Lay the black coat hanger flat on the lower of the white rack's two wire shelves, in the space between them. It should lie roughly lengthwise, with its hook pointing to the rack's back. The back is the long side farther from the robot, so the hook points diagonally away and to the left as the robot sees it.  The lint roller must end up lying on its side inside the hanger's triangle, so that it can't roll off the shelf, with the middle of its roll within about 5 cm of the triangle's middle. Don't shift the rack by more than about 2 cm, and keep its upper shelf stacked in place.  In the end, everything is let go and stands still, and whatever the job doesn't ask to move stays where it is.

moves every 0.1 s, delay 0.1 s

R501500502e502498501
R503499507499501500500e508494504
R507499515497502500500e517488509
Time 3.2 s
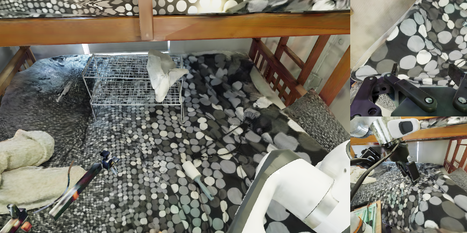C545 R597659320521596519420506560088e495604226

R511497527495504500500e529480517
R516496540493506499500e542472526
R521496554492507498500e553467538
R523500568491508498500e561465550
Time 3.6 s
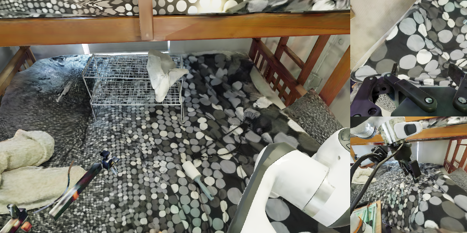C545 R598660326522596516422508562088e501600230

R523505581490509497500e567466564
R520512594490509495500e569470577
R515520606490509493500e568477590
R506529616491509492500e564486601
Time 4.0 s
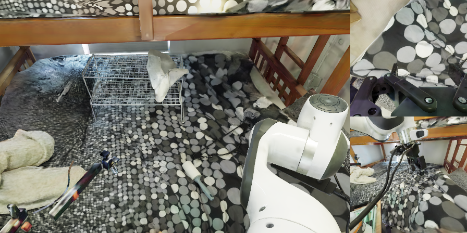C545 R601662347526596506427515567088e516592244

R496538624492508490500e557498610
R485547629494508489500e547510617
R490535595496506491500e531512589
R481542595498505491500e524521589
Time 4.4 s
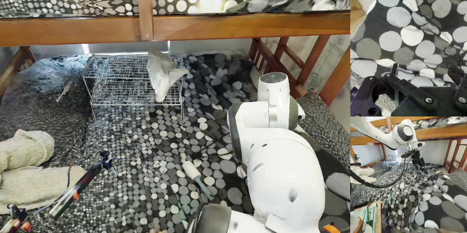C545 R595674380534594497433526570088e531590271

R472549597500505490500e516531590
R455561606501504488500e507541597
R464548582501503491500e503535576
R457557580502503491500e496543577
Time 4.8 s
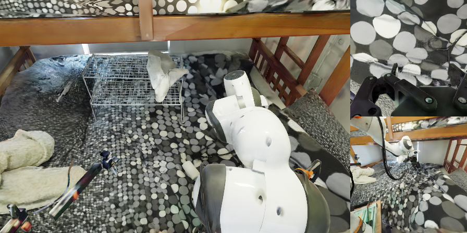C545 R583690406541591495438532571088e535597294

R454561577504503490500e490550574
R443569577505503489500e483557574
R433576573506502490500e477563571
R431577564506501491500e474565563
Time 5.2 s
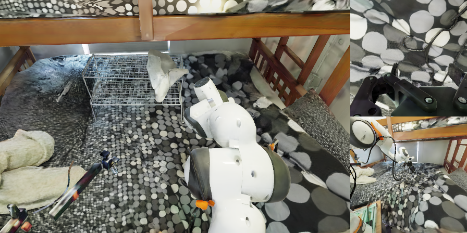C545 R565710425548587497441535573088e531609314

R439570554507501492500e474561552
R451557544507501493500e477554541
R464542535506501495500e482544530
R479525526505501496500e489532520
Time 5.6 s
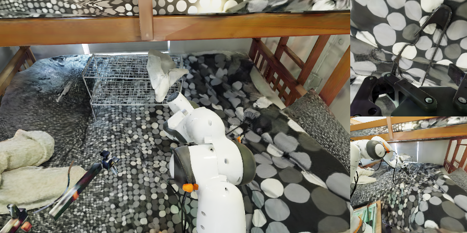C545 R544733437554584501444536574088e524624328

R492510520504501497500e495520512
R500500514503501498500
R504495511502501498500
R504494508
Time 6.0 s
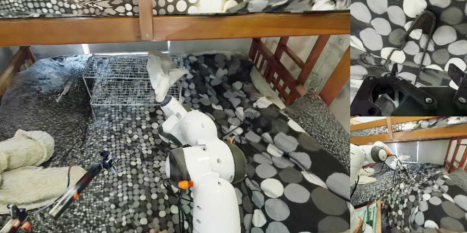C545 R539738440555583503444535575088e521630332

R504496507
R504497505
R503498504
R503499501
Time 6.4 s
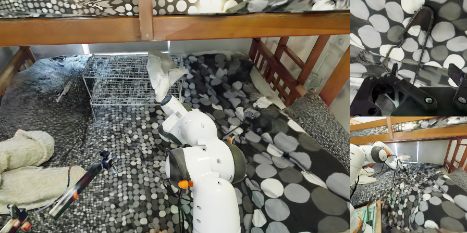C545 R540737442556583504444534576088e521631332

hold
hold
hold
hold
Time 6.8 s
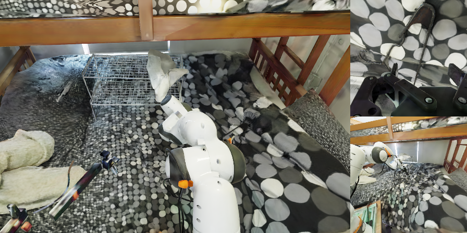C545 R541737442557582503445535576088e521632333

hold
hold
hold
R501506500501501499489
R503512501501501499489
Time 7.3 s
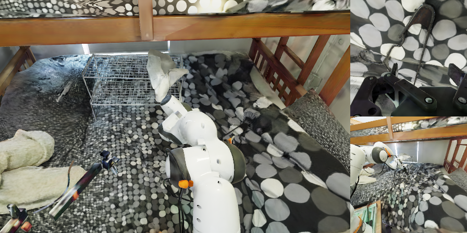C545 R540737442557582503446535576087e521632333

R506525502502502497467
R508535503502503495476
R510542506503503495460
R511544508503502494471
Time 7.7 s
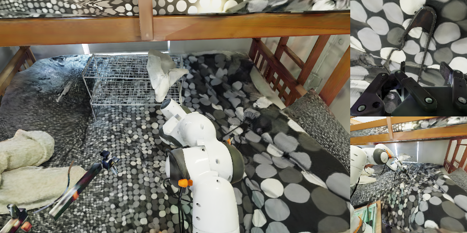C545 R542744441559581502449536578060e521635335

R509539510504501496477
R507534511504500497487
R506528511503499498500
R506524511503498499500
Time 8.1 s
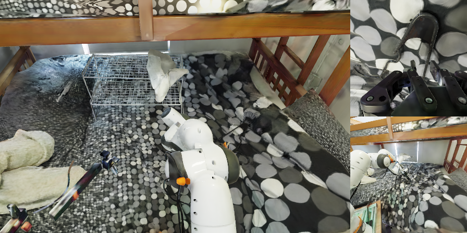C545 R545756441562578500453537580032e521643338

R505520511503498499500
R504517510503498499500
R502511509503498500500
R500506509502498500500
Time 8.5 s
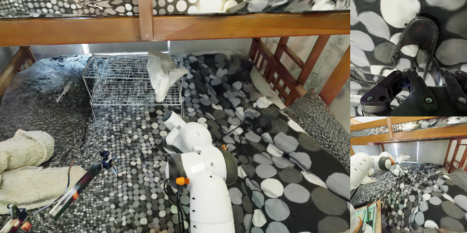C545 R547762442563578500454537580032e521648340

R499502508502498500500
R499501508502498500500
R499501507
R499501506
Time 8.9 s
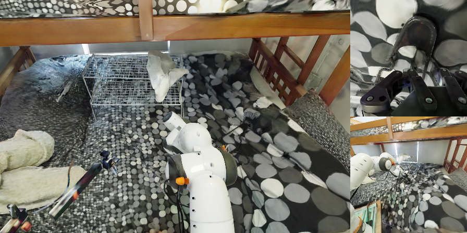C545 R548763442563578501454537581032e521649340

R499501505
R499501503
R499501501
hold
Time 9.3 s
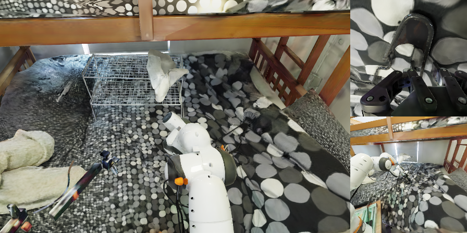C545 R548763444563577503453536580032e520649340

hold
hold
hold
R499500499500500501468
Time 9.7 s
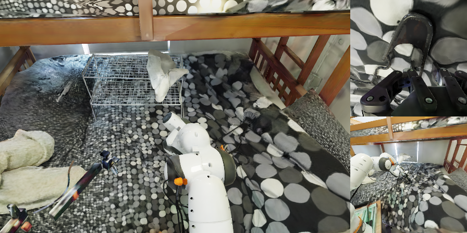C545 R548763444563577504452536580032e520649340

R499501499500500501468
R499500498500500501471
R500500498499500501481
R500500498499500501492
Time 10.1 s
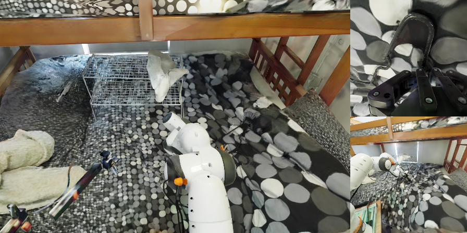C545 R547763444563577504452535580008e520649340

R500500498499500500493
R500500498499500500493
R500500498499500500493
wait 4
R499493499
R499486501
R498468503
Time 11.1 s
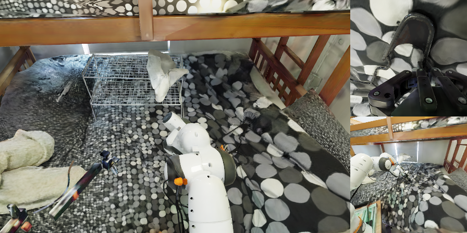C545 R547763444563578503452535580007e520649340

R496451505
R493440498500495499493
R488436489500491499493
R484447474500485499493
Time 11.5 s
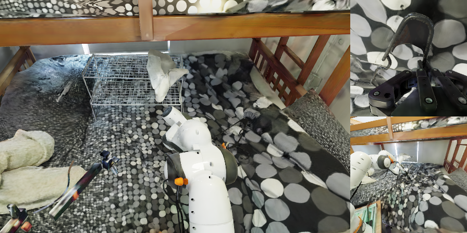C545 R546752447562578505450535579007e520643338

R483458463500481499493
R482467454500475499493
R481471448500472500493
R477469442500467501493
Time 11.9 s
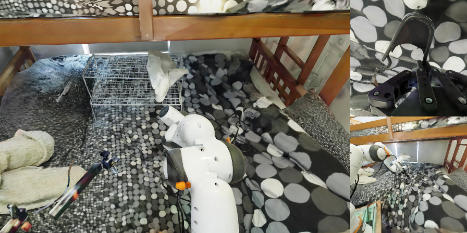C545 R541741441560578516436535569007e520627330

R474466438500464501493
R471464438500460501493
R469463439500457502493
R467465446499456502493
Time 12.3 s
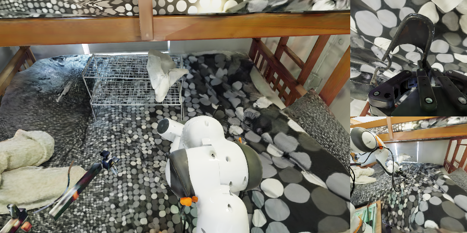C545 R533735428550579536416534542007e522611316

R466467452499456502493
R465470465499456501493
R464473476499456500493
R465477489499457500493
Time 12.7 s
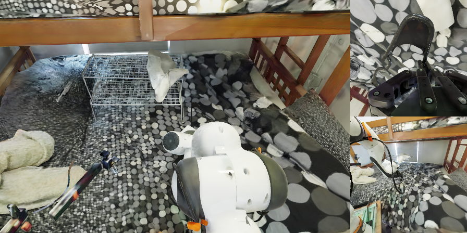C545 R522727418527581552405532501007e526601303

R466481499499458500493
R470485507500462500493
R473489512500467500493
R476494515500473500493
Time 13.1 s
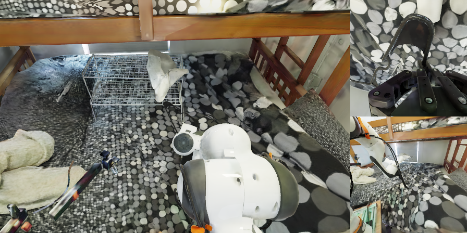C545 R513721417505582558412531463007e529599300

R476498516499477500493
R477500515499480501493
R479500515500481501493
R482500517500481501493
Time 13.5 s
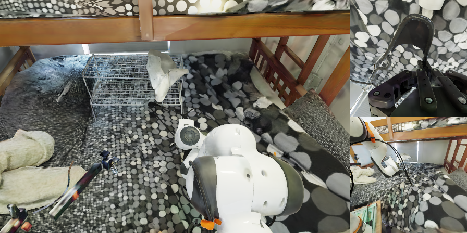C545 R507719422493582556423531444007e534601303

R482499521500481501493
R479498532500479501493
R476496541500476501493
R474496547501476502493
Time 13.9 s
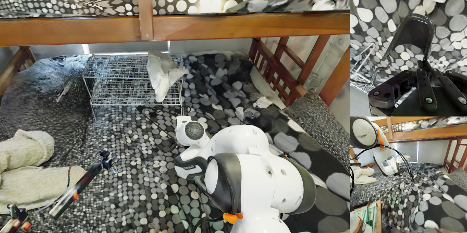C545 R503720426483583552436531430007e544605306

R475495549501477503493
R479496542501482504493
R483497535501487504493
R489496524501492504493
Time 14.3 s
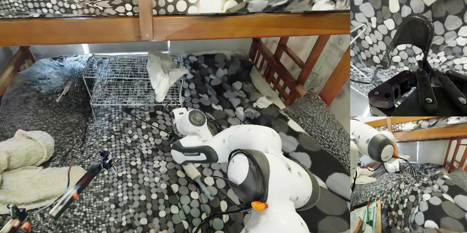C545 R497720435472584547452530418007e556615313

R493495517501496503493
R496493511
R497492508
R498492507
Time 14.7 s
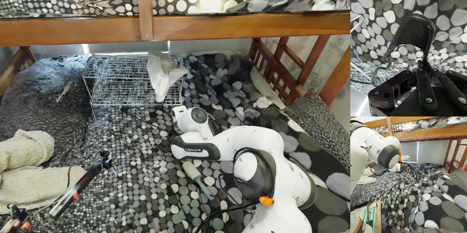C545 R495721439468583546455529415007e560620316

R499492506
R499493505
R500496504
R500499502
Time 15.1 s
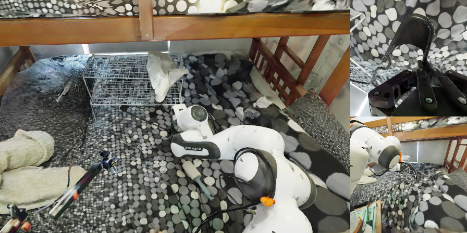C545 R495719440467583546456530415007e560621317

hold
hold
hold
hold
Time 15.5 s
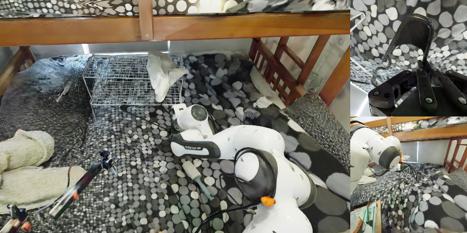C545 R495719441467582546455529415007e561621317

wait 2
R501500507500499499493
R501501514500498499493
R500503530501496499493
R498505543502494499493
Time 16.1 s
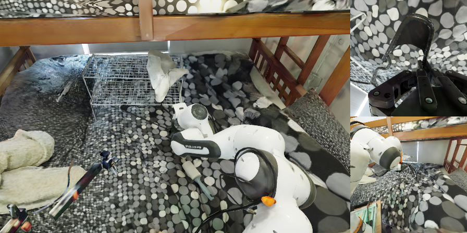C545 R495719442467583546457530415007e561623318

R495507552502493500493
R493509556502493501493
R492510556502493501493
R492510556502494501493
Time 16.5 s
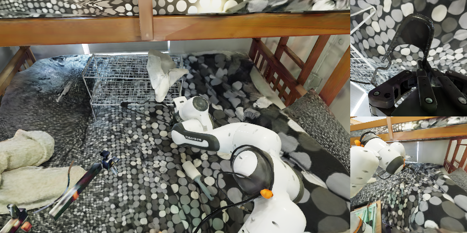C545 R496719454466583545463532413007e561632324

R492509553501494501493
R491508551501494501493
R491507548501495502493
R491506546501495502493
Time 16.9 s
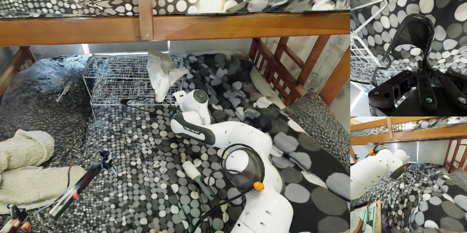C545 R496722468464582544469534411007e558644332

R491507542501496502493
R491507540501497502493
R491507536501498502493
R491507534501498502493
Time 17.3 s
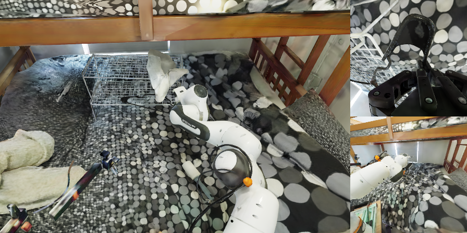C545 R496724478463582543473535410007e551654337

R491506529
R491505525
R491503518
R491500513
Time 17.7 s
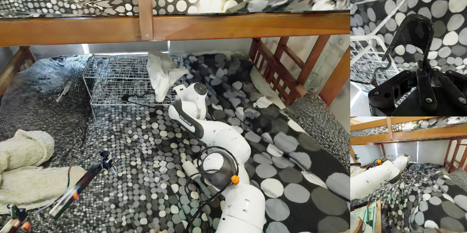C545 R496726485462582543474535410007e543662341

R491498508501500502530
R492496506501500502530
R492496505501500502529
R491496504500500502520
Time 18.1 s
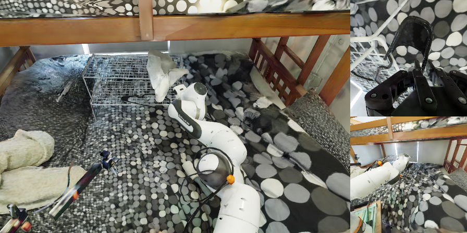C545 R496727487462582543473535410022e540665342

R490497503500500501510
R493498501
R497500501
R502501500
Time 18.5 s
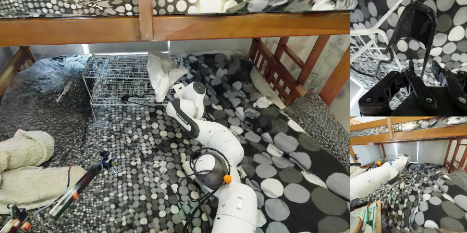C545 R493726488460581543473535410037e538666342

R504502499
R504501499
R502501499
hold
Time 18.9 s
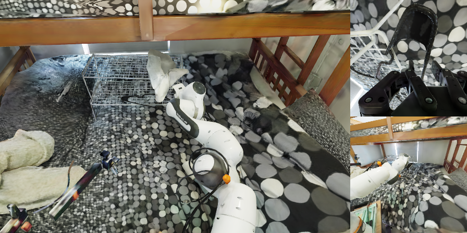C545 R494726488461581543473535410037e537666342

R500499499503499500500
R500499499505499499500
R500498499510499498500
R500499499514499497500
R500499496517498495500
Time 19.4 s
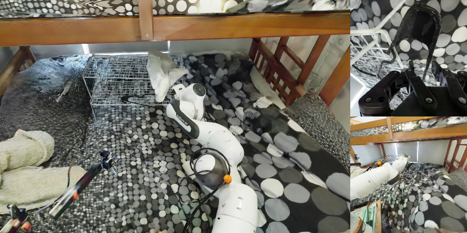C545 R494726489460579547473539412037e539666342

R500498493519498494500
R499497490520498494500
R498495489521498495500
R497495487521498495500
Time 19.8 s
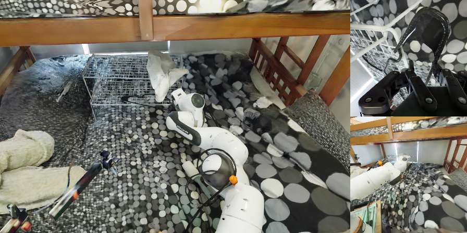C545 R495727491464570562477558422037e544665341

R496494487521498495500
R495494486519498496500
R493493487518497497500
R491492488515497498500
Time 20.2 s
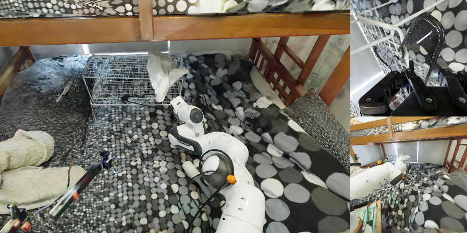C545 R496727491467556576482575436037e546664340

R490492489513497499500
R490492490511497499500
R490493491511498499500
R491494492509498500500
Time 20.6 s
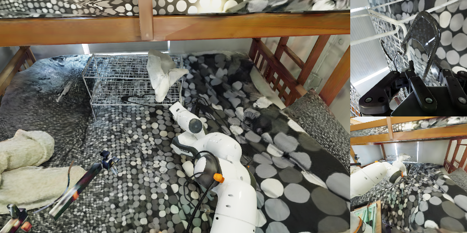C545 R496726490467546582486584448037e541664341

R491495493507499501500
R492497494504499503500
R495500493502499504500
R497502493500499504500
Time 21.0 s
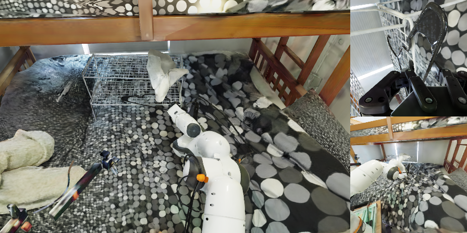C545 R494724490468540586489588454037e535662342

R499503492499499504500
R498504492499499504500
R498505492499499504500
R498506492
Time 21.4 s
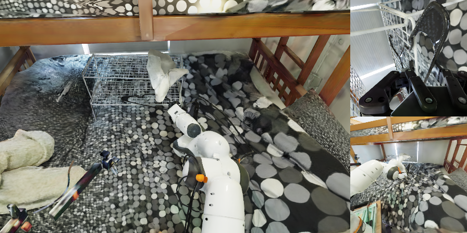C545 R494723490467539586487588455037e534663342

R498506493
R499504495
R500501498
hold
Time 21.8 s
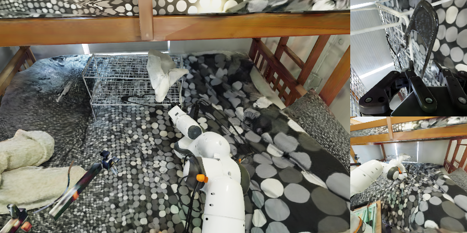C545 R494725488466539585486588454037e535663342

hold
R499498501
R499498501
hold
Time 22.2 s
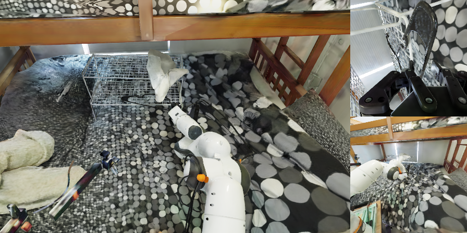C545 R494725488465539585486588454037e535663342

hold
hold
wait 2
R503500498500500498494
R505498496500500498494
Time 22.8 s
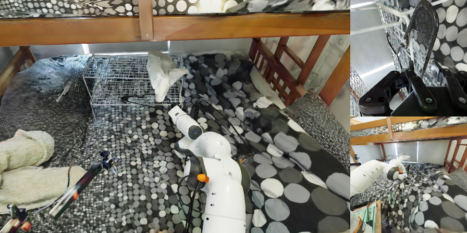C545 R494724488465539585485588454037e535662342

R507497494500499498491
R507496493501499498495
R505496493501499498470
R504498494501499498474
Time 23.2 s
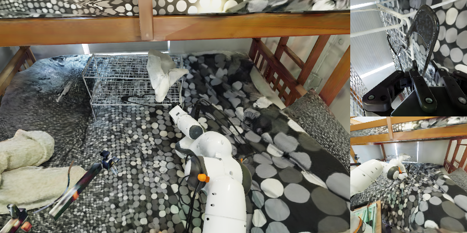C545 R495724488465539585486588454025e536661342

R502499495500499499476
R500498496500499499487
R500498497501499499493
R500498497501499499493
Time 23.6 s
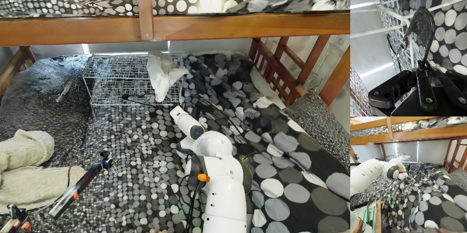C545 R496724487465539585487588454007e536660342

R500498497501500499493
R500499498
Re500498500
R498499501e501499500
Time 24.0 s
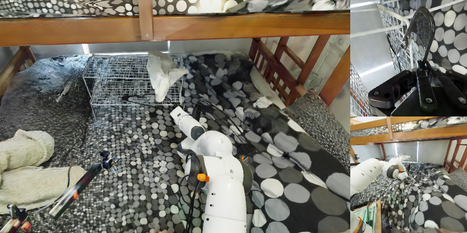C545 R496724486465539585489588455007e536659342

R497499501
R495495502501500501493
R493490503502500501493
R489489507502498501493
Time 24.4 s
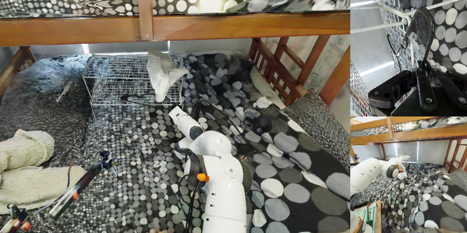C545 R495723486465538585489589455007e536658342

R484490510502496501493
R485494511502496501493
R493497515502497500493
R501502517
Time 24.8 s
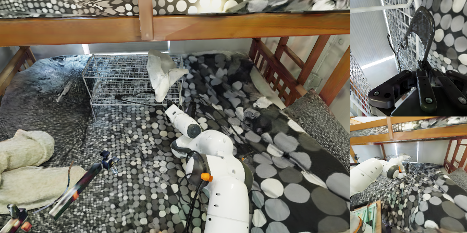C545 R488719486460538584491589456007e537659341

R505504517502500501493
R508505517
R510505517
R512505517501502501493
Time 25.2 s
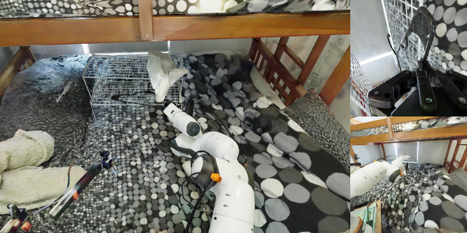C545 R484719487457537582492589456007e541663342

R511504517e511535499
R512503517502502500493
R516505518502502500493
R515507518
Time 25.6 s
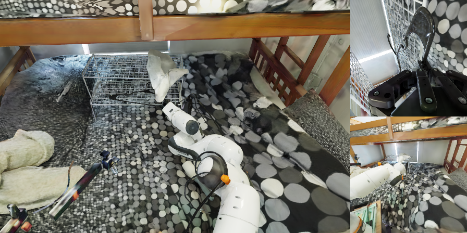C545 R482718488455537581493589455007e544669341

R515508518502502500493
R516509520501501500493
R517510521
R520511522501501500493
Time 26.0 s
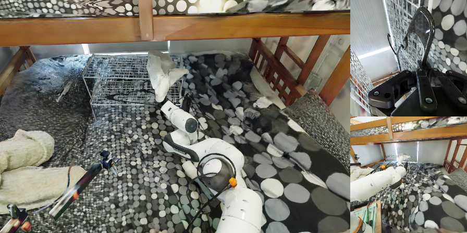C545 R478717490452536580495590456007e545675341

R522513523
R523516524500501501493e483530500
R524518525499501501493
R523518526499501500493
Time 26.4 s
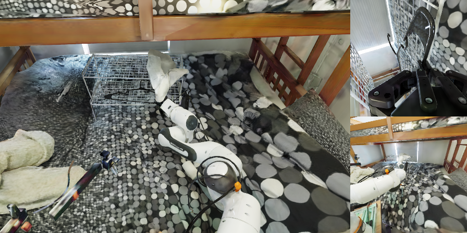C545 R476716493449535579497591458007e543681341

R522518526499501500493
R523521526499501500493
R525524525498501500493
R527528522497503500493e461512502
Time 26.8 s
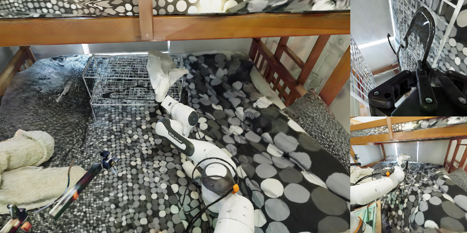C545 R474714497444533576499591460007e538684341

R529530519497504499493
R530528515497505499493
R531525512497505498493
R532524510496505499493
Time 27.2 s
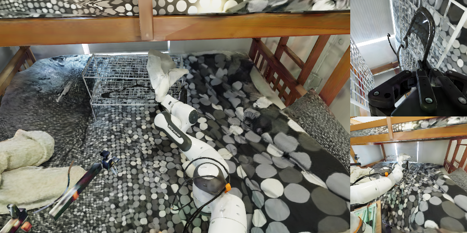C545 R473715501443532575500592460007e530685342

R533525508496505500493
R532525507496505500493
R531525507496505500493
R530522507497505500493
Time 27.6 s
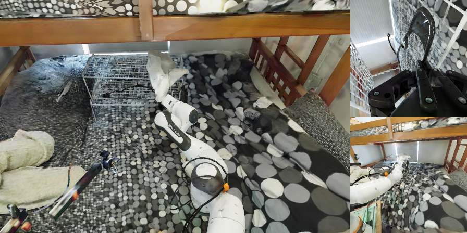C545 R474716501443533575500591459007e529686342

R527514507498505500493
R523506506499504500493
R516500505
R509496503
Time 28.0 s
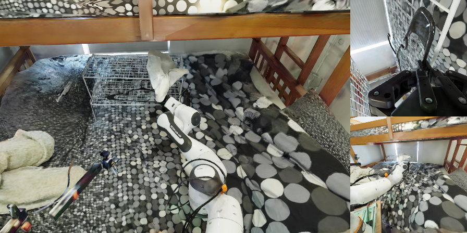C545 R479722502445535576499590457007e527688341

R504496502
R500498501
R499498500
R498498500
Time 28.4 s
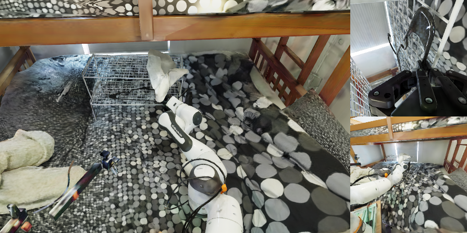C545 R481721503446535577498590457007e527688341

R499498500
hold
hold
hold
hold
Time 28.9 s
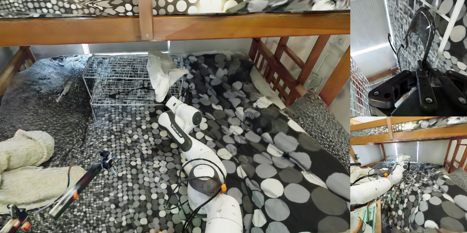C545 R481721503446535577498590457007e526688341

hold
hold
hold
hold
R501501499500500499514
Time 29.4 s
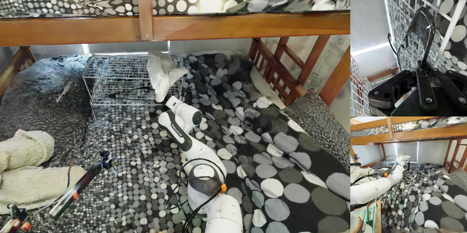C545 R481721503446535576498590457007e526687341

R501501499500500499508
R501501499500500499508
hold
R500502499
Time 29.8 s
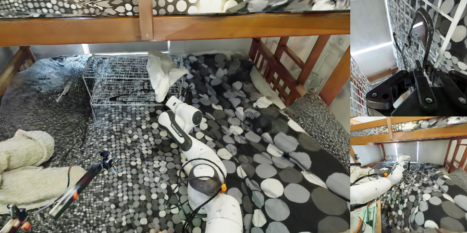C545 R481720503446535576499591458015e526687341

hold
hold
hold
hold
hold
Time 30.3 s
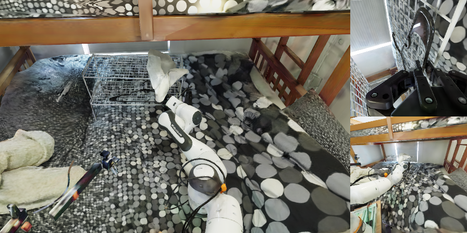C545 R481721503446536576500590457015e527687341

hold
R502498496
R505496493
R510494487
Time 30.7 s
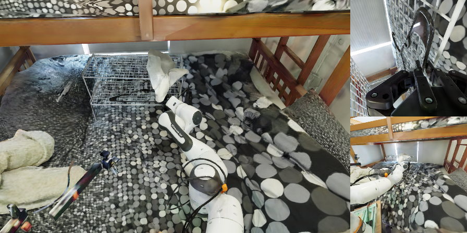C545 R481721503446536576499590457015e529687341

R513491482
R521488474501500500510
R526486466501499501510e572469487
R532485457500499501514e578461481
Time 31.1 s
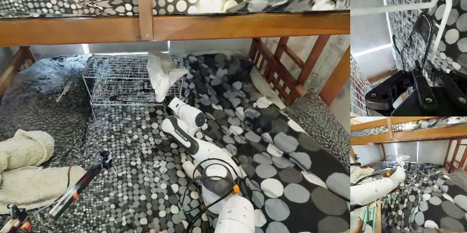C545 R487720499448536577499590457022e542685340

R535485449499499501507
R534488440495501504509
R531490433493503506500
R524495427489506508505
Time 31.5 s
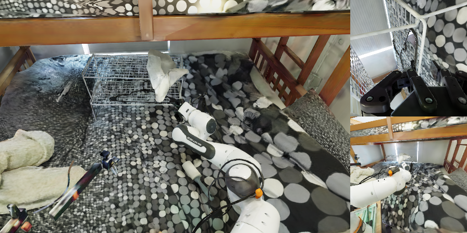C545 R500719487449536578495590456034e562675334

R518497424486508510500
R516498421484510511500
R515496420483512511500
R517495415482513511500
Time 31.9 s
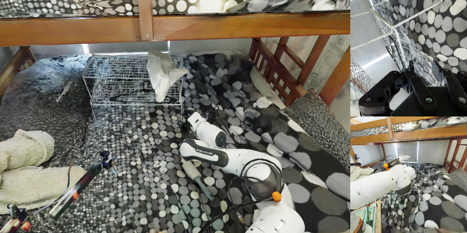C545 R510723468452540578479581445038e575659326

R518495411481514511500
R520496406480515512505
R521498402480515513505
R521499400480516513506
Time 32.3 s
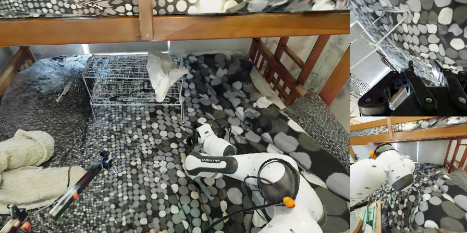C545 R521727444459550576458564436041e580641315

R519498401480516513500e497436445
R516497403481515513500e495442443
R515496406481515513500
R513494411482514513500
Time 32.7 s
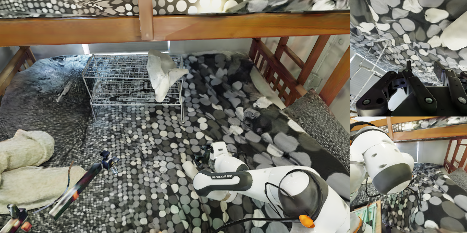C545 R533733414465561571435539434045e584627298

R512495415483513512500
R511496422484510511505
R510497429485509510505
R507495443488507508505
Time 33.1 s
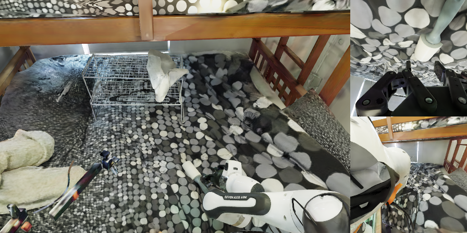C545 R542736387467570564419514443048e587618278

R505494454491505506500
R500491471494502503500
R497489485497499501500
R494487498500497499500
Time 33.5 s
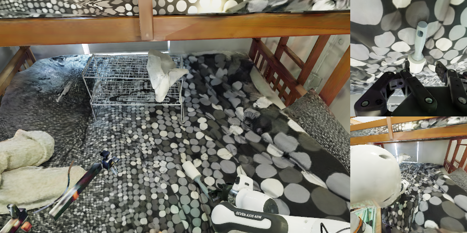C545 R547739370467574558412498452051e587616261

R493487507502495497500
R492486512503494496500
R493486514503493496500
R493486514503493495500
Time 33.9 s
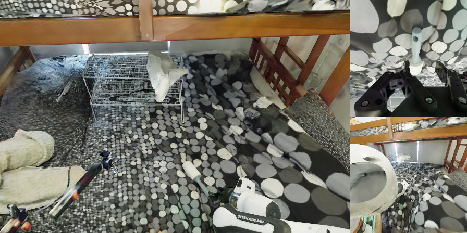C545 R547739367466575557411495454051e587615258

R494486514503493495500
R497488512503495496500
R501493509502497497500
R503497505
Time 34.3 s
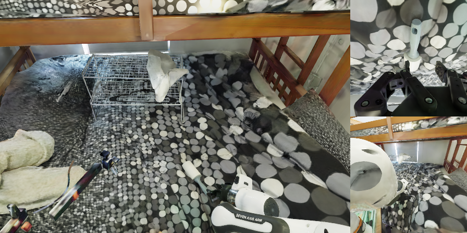C545 R545736369465574557414499449051e586614259

R503499503
R501500501
hold
hold
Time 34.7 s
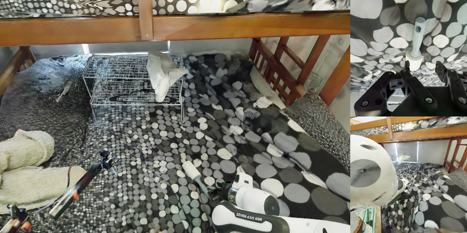C545 R546736370466575557414500449051e585614259

hold
R498506501
R498512501
R497519502499500500500
R497524505
R498526508
R498528508501499498500
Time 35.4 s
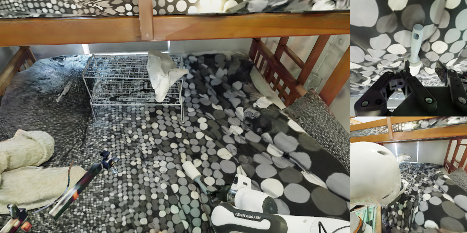C545 R545741369465576555414498449051e586615264

R498531508
R498534508
R497535508502500500496
R497536507
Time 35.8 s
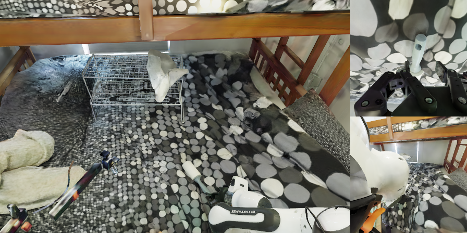C545 R545749371466577554415500448051e588618273

R497532506502501501495
R497529505e514529526
R497521504
R497514503
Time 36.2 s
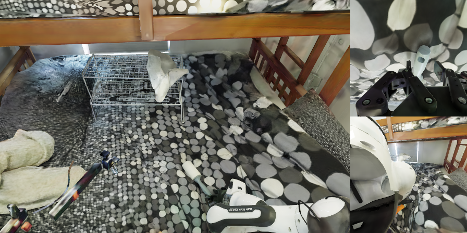C545 R545756372466577554415499448045e591624280

R497509502
R498506501
R498506500
R497506500
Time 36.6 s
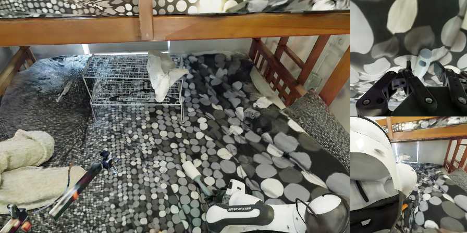C545 R545758372466577554414499448045e592626282

R497506499
R497504500
R499502500
hold
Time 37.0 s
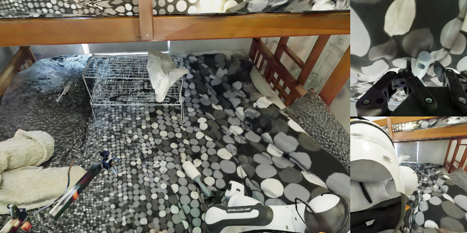C545 R544759372466576556415500448045e592628283

hold
hold
hold
hold
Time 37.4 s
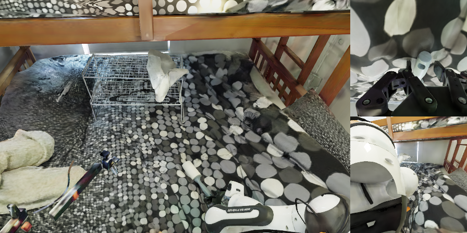C545 R544759372466576556415500448045e593628283

hold
hold
hold
hold
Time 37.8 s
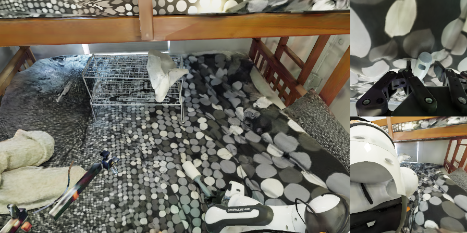C545 R544759372466576556414500448045e593628283

R499499500500500500460
R499499500500500500460
R499499500500500500460
R499499500500500500468
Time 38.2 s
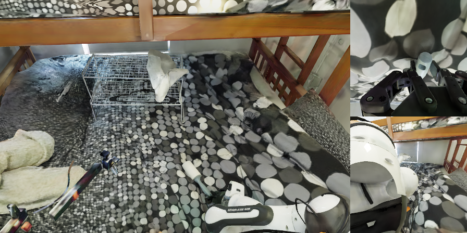C545 R544759372466576556414500448027e593628283

R499499499500500500478
R499499499500500500479
R499499499500500500479
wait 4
R500493499
R500486499
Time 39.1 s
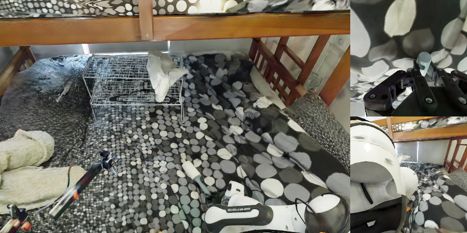C545 R544759372466576556414500448021e593628283

R501468499
R503453497
R499447507498497499490
R494448516497494499490
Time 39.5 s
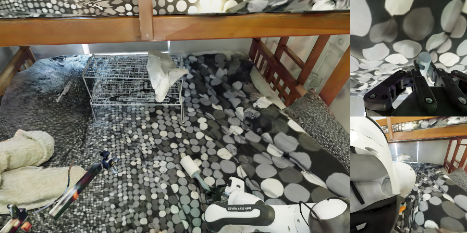C545 R542750375465574558415501448021e591624279

R484457538497489497490
R476464559498486497490
R472468577501484496490
R470469589502483496490
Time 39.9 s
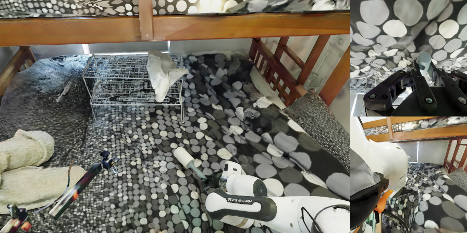C545 R536737385460575553421502438021e586617275

R468470595504483496490
R468471597505483497490e511538552
R470472597507483497490e511545553
R472473596508483496490
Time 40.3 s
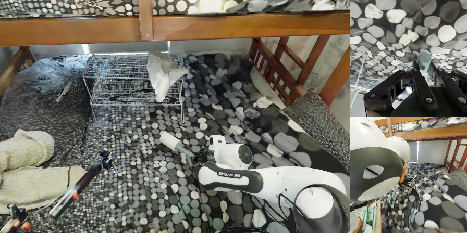C545 R523726409456576548436511424021e583620290

R475476596509483496490
R476478596511482495490
R479481592512483495490
R482485587512484495490
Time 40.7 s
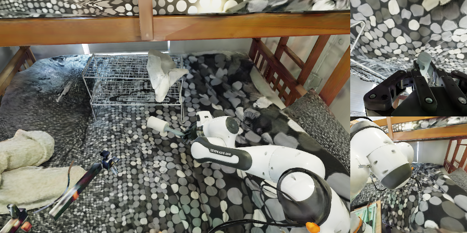C545 R510715434451573547452522415021e581629305

R488492575510487495490
R494497565509489496490
R502502550506492497490e494545530
R507506538504495497490
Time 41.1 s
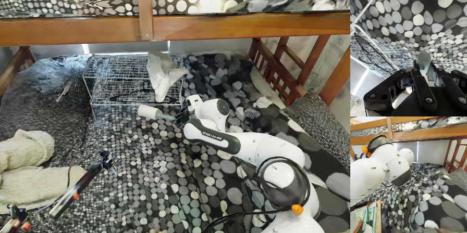C545 R500708453446569548466534412021e577638317

R513510526502498498490
R516512518
R517513512
R516513510
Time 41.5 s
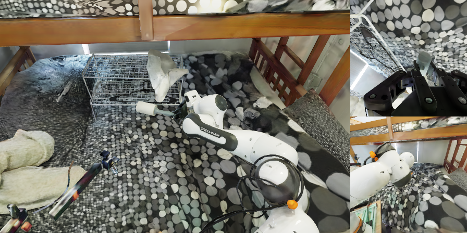C545 R499707459445568549469538413021e575643321

R516512508
R513510507
R508507505
R503504503
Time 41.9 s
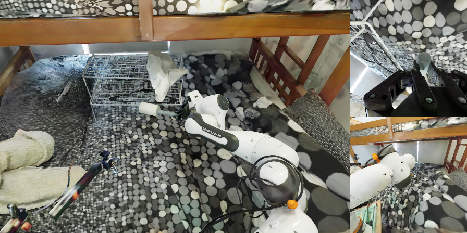C545 R502709460446569548469538412021e576646322

hold
R498499500
R498498499
R499498499
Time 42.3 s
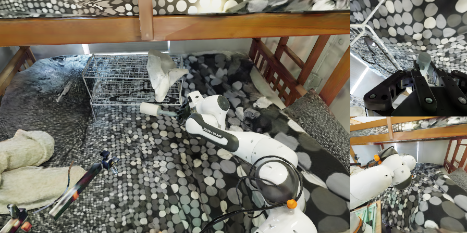C545 R503710461446569548469537412021e576647322

hold
R502500499
R502500499
R502500499
R502500499
R502500498
R500501505502500499490
R498501512505500498490
R494503530512499496490
R489505546519499494490
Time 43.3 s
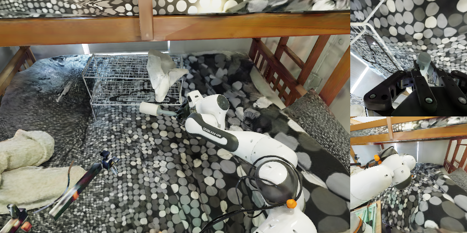C545 R503710462447569549470539413021e575648323

R484506560524498493490
R480508566527498493490
R481509565526498494490
R484510563525499495490
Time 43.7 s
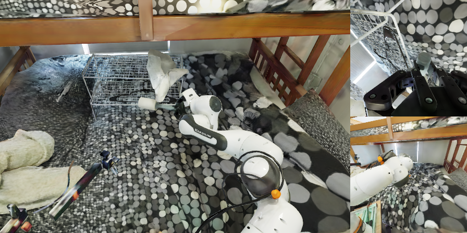C545 R499710476451562561477558422021e567653330

R489511557523499496490
R492510554521500496490
R495511548519501497490
R495510544517501498490
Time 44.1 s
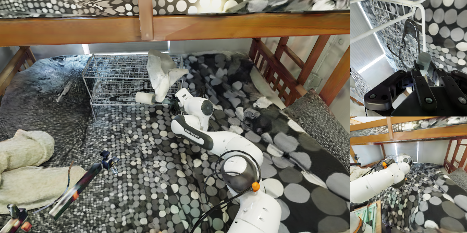C545 R494711490452551571483574435021e556665337

R496512539514502499490
R498516534511502499490
R500519528507503500490
R501521522504503501490
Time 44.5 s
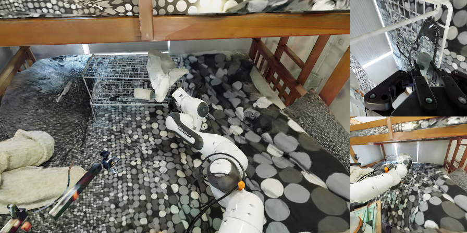C545 R491711500452543576487583445021e544676341

R503519514502503502490
R504515509501502502490
R504512505
R504509503
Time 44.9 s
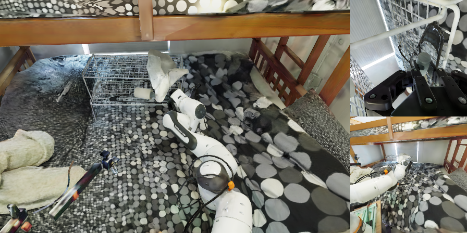C545 R490714504453541578487584448021e536681342

R503508502
R501508501
R499508501
R499506501
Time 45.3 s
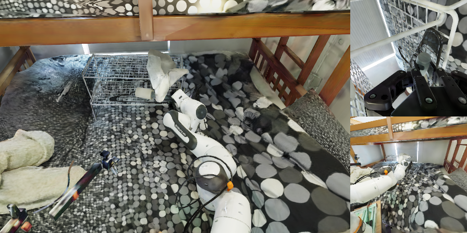C545 R491715504453541578485584448021e534682342

R499503501e497498501
Re499496501
hold
R501497500
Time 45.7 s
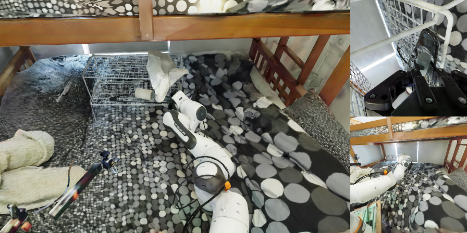C545 R491717505452540578483583447021e532683342

R502497500
R502498499
hold
hold
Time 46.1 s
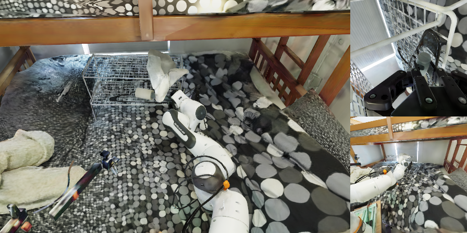C545 R491716505453540579485584448021e532682342

R498501498
R498501498
R499501498499500501516
R500500499499500501516
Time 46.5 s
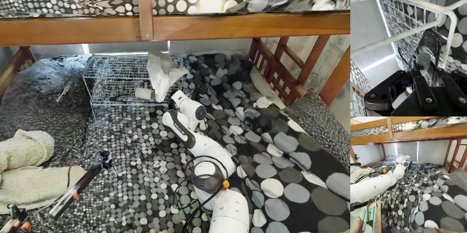C545 R491716505454540579485584448021e533682342

R500500499499500500516
R500499499500500500508
hold
hold
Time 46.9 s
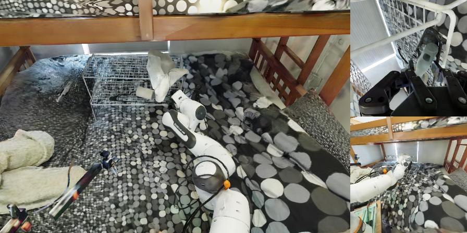C545 R491716505453540579484584448037e533682342

hold
hold
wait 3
R502499498
R504497494
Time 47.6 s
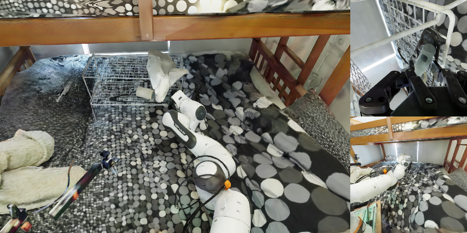C545 R491716504453540579484584448037e534681342

R507495489
R509493485
R512491479499499500507
R514490474499498500507
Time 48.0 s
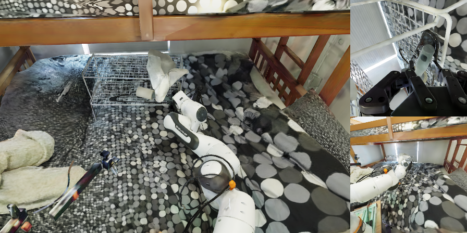C545 R493715503455540580483584449038e540679341

R517488469499498499511
R519487465499497499505e551461484
R521486461499497499510
R522484457499497499506
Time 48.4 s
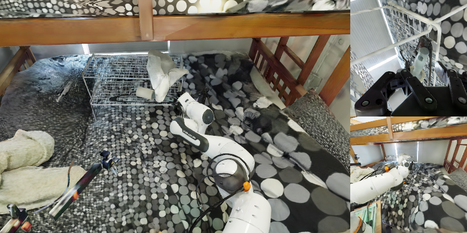C545 R501713496455539580483584449049e553672338

R520484458498498500511
R517484459498498500506
R510485467499498500506
R503485475
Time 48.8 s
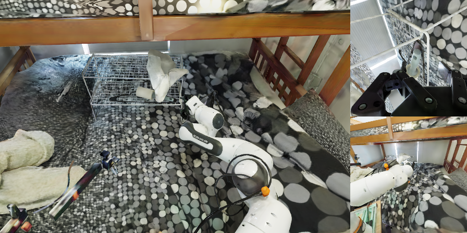C545 R510710486455540580483584448060e566664332

R496486485
R491487492
R490487497
R490486500
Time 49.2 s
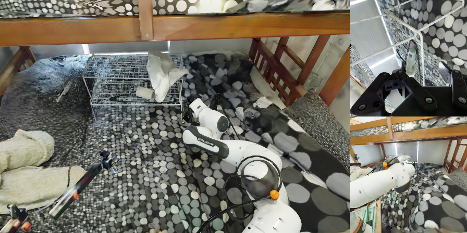C545 R512710481454541579483583447062e571660329

R492486502
R493485502
R493487503
R494490502
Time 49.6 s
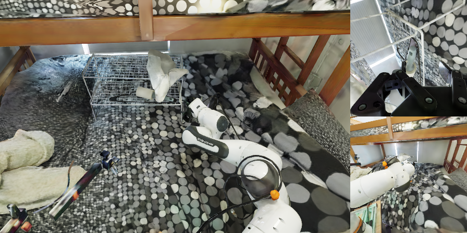C545 R511709480453541579484584447062e571659329

R495495502
R497498502
hold
R501502501
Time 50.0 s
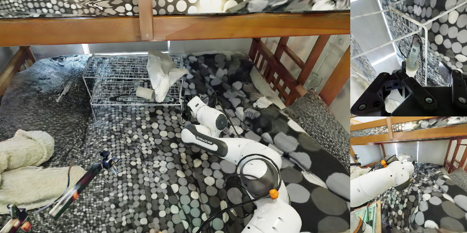C545 R510706481453540579484584448062e570658329

R502502501
R501502501
R501502501
R501502501
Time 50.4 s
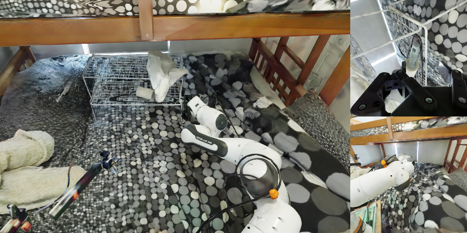C545 R510706481453540579484584448062e570658329

R501501501
hold
hold
hold
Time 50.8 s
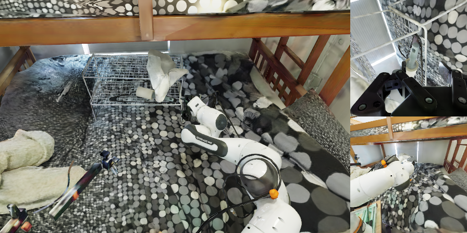C545 R510707481453540579484584448062e570658329

hold
hold
hold
hold
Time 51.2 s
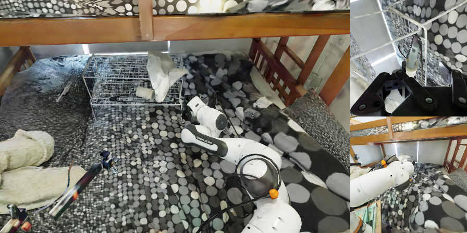C545 R510707481453540579484584448062e570658329

done
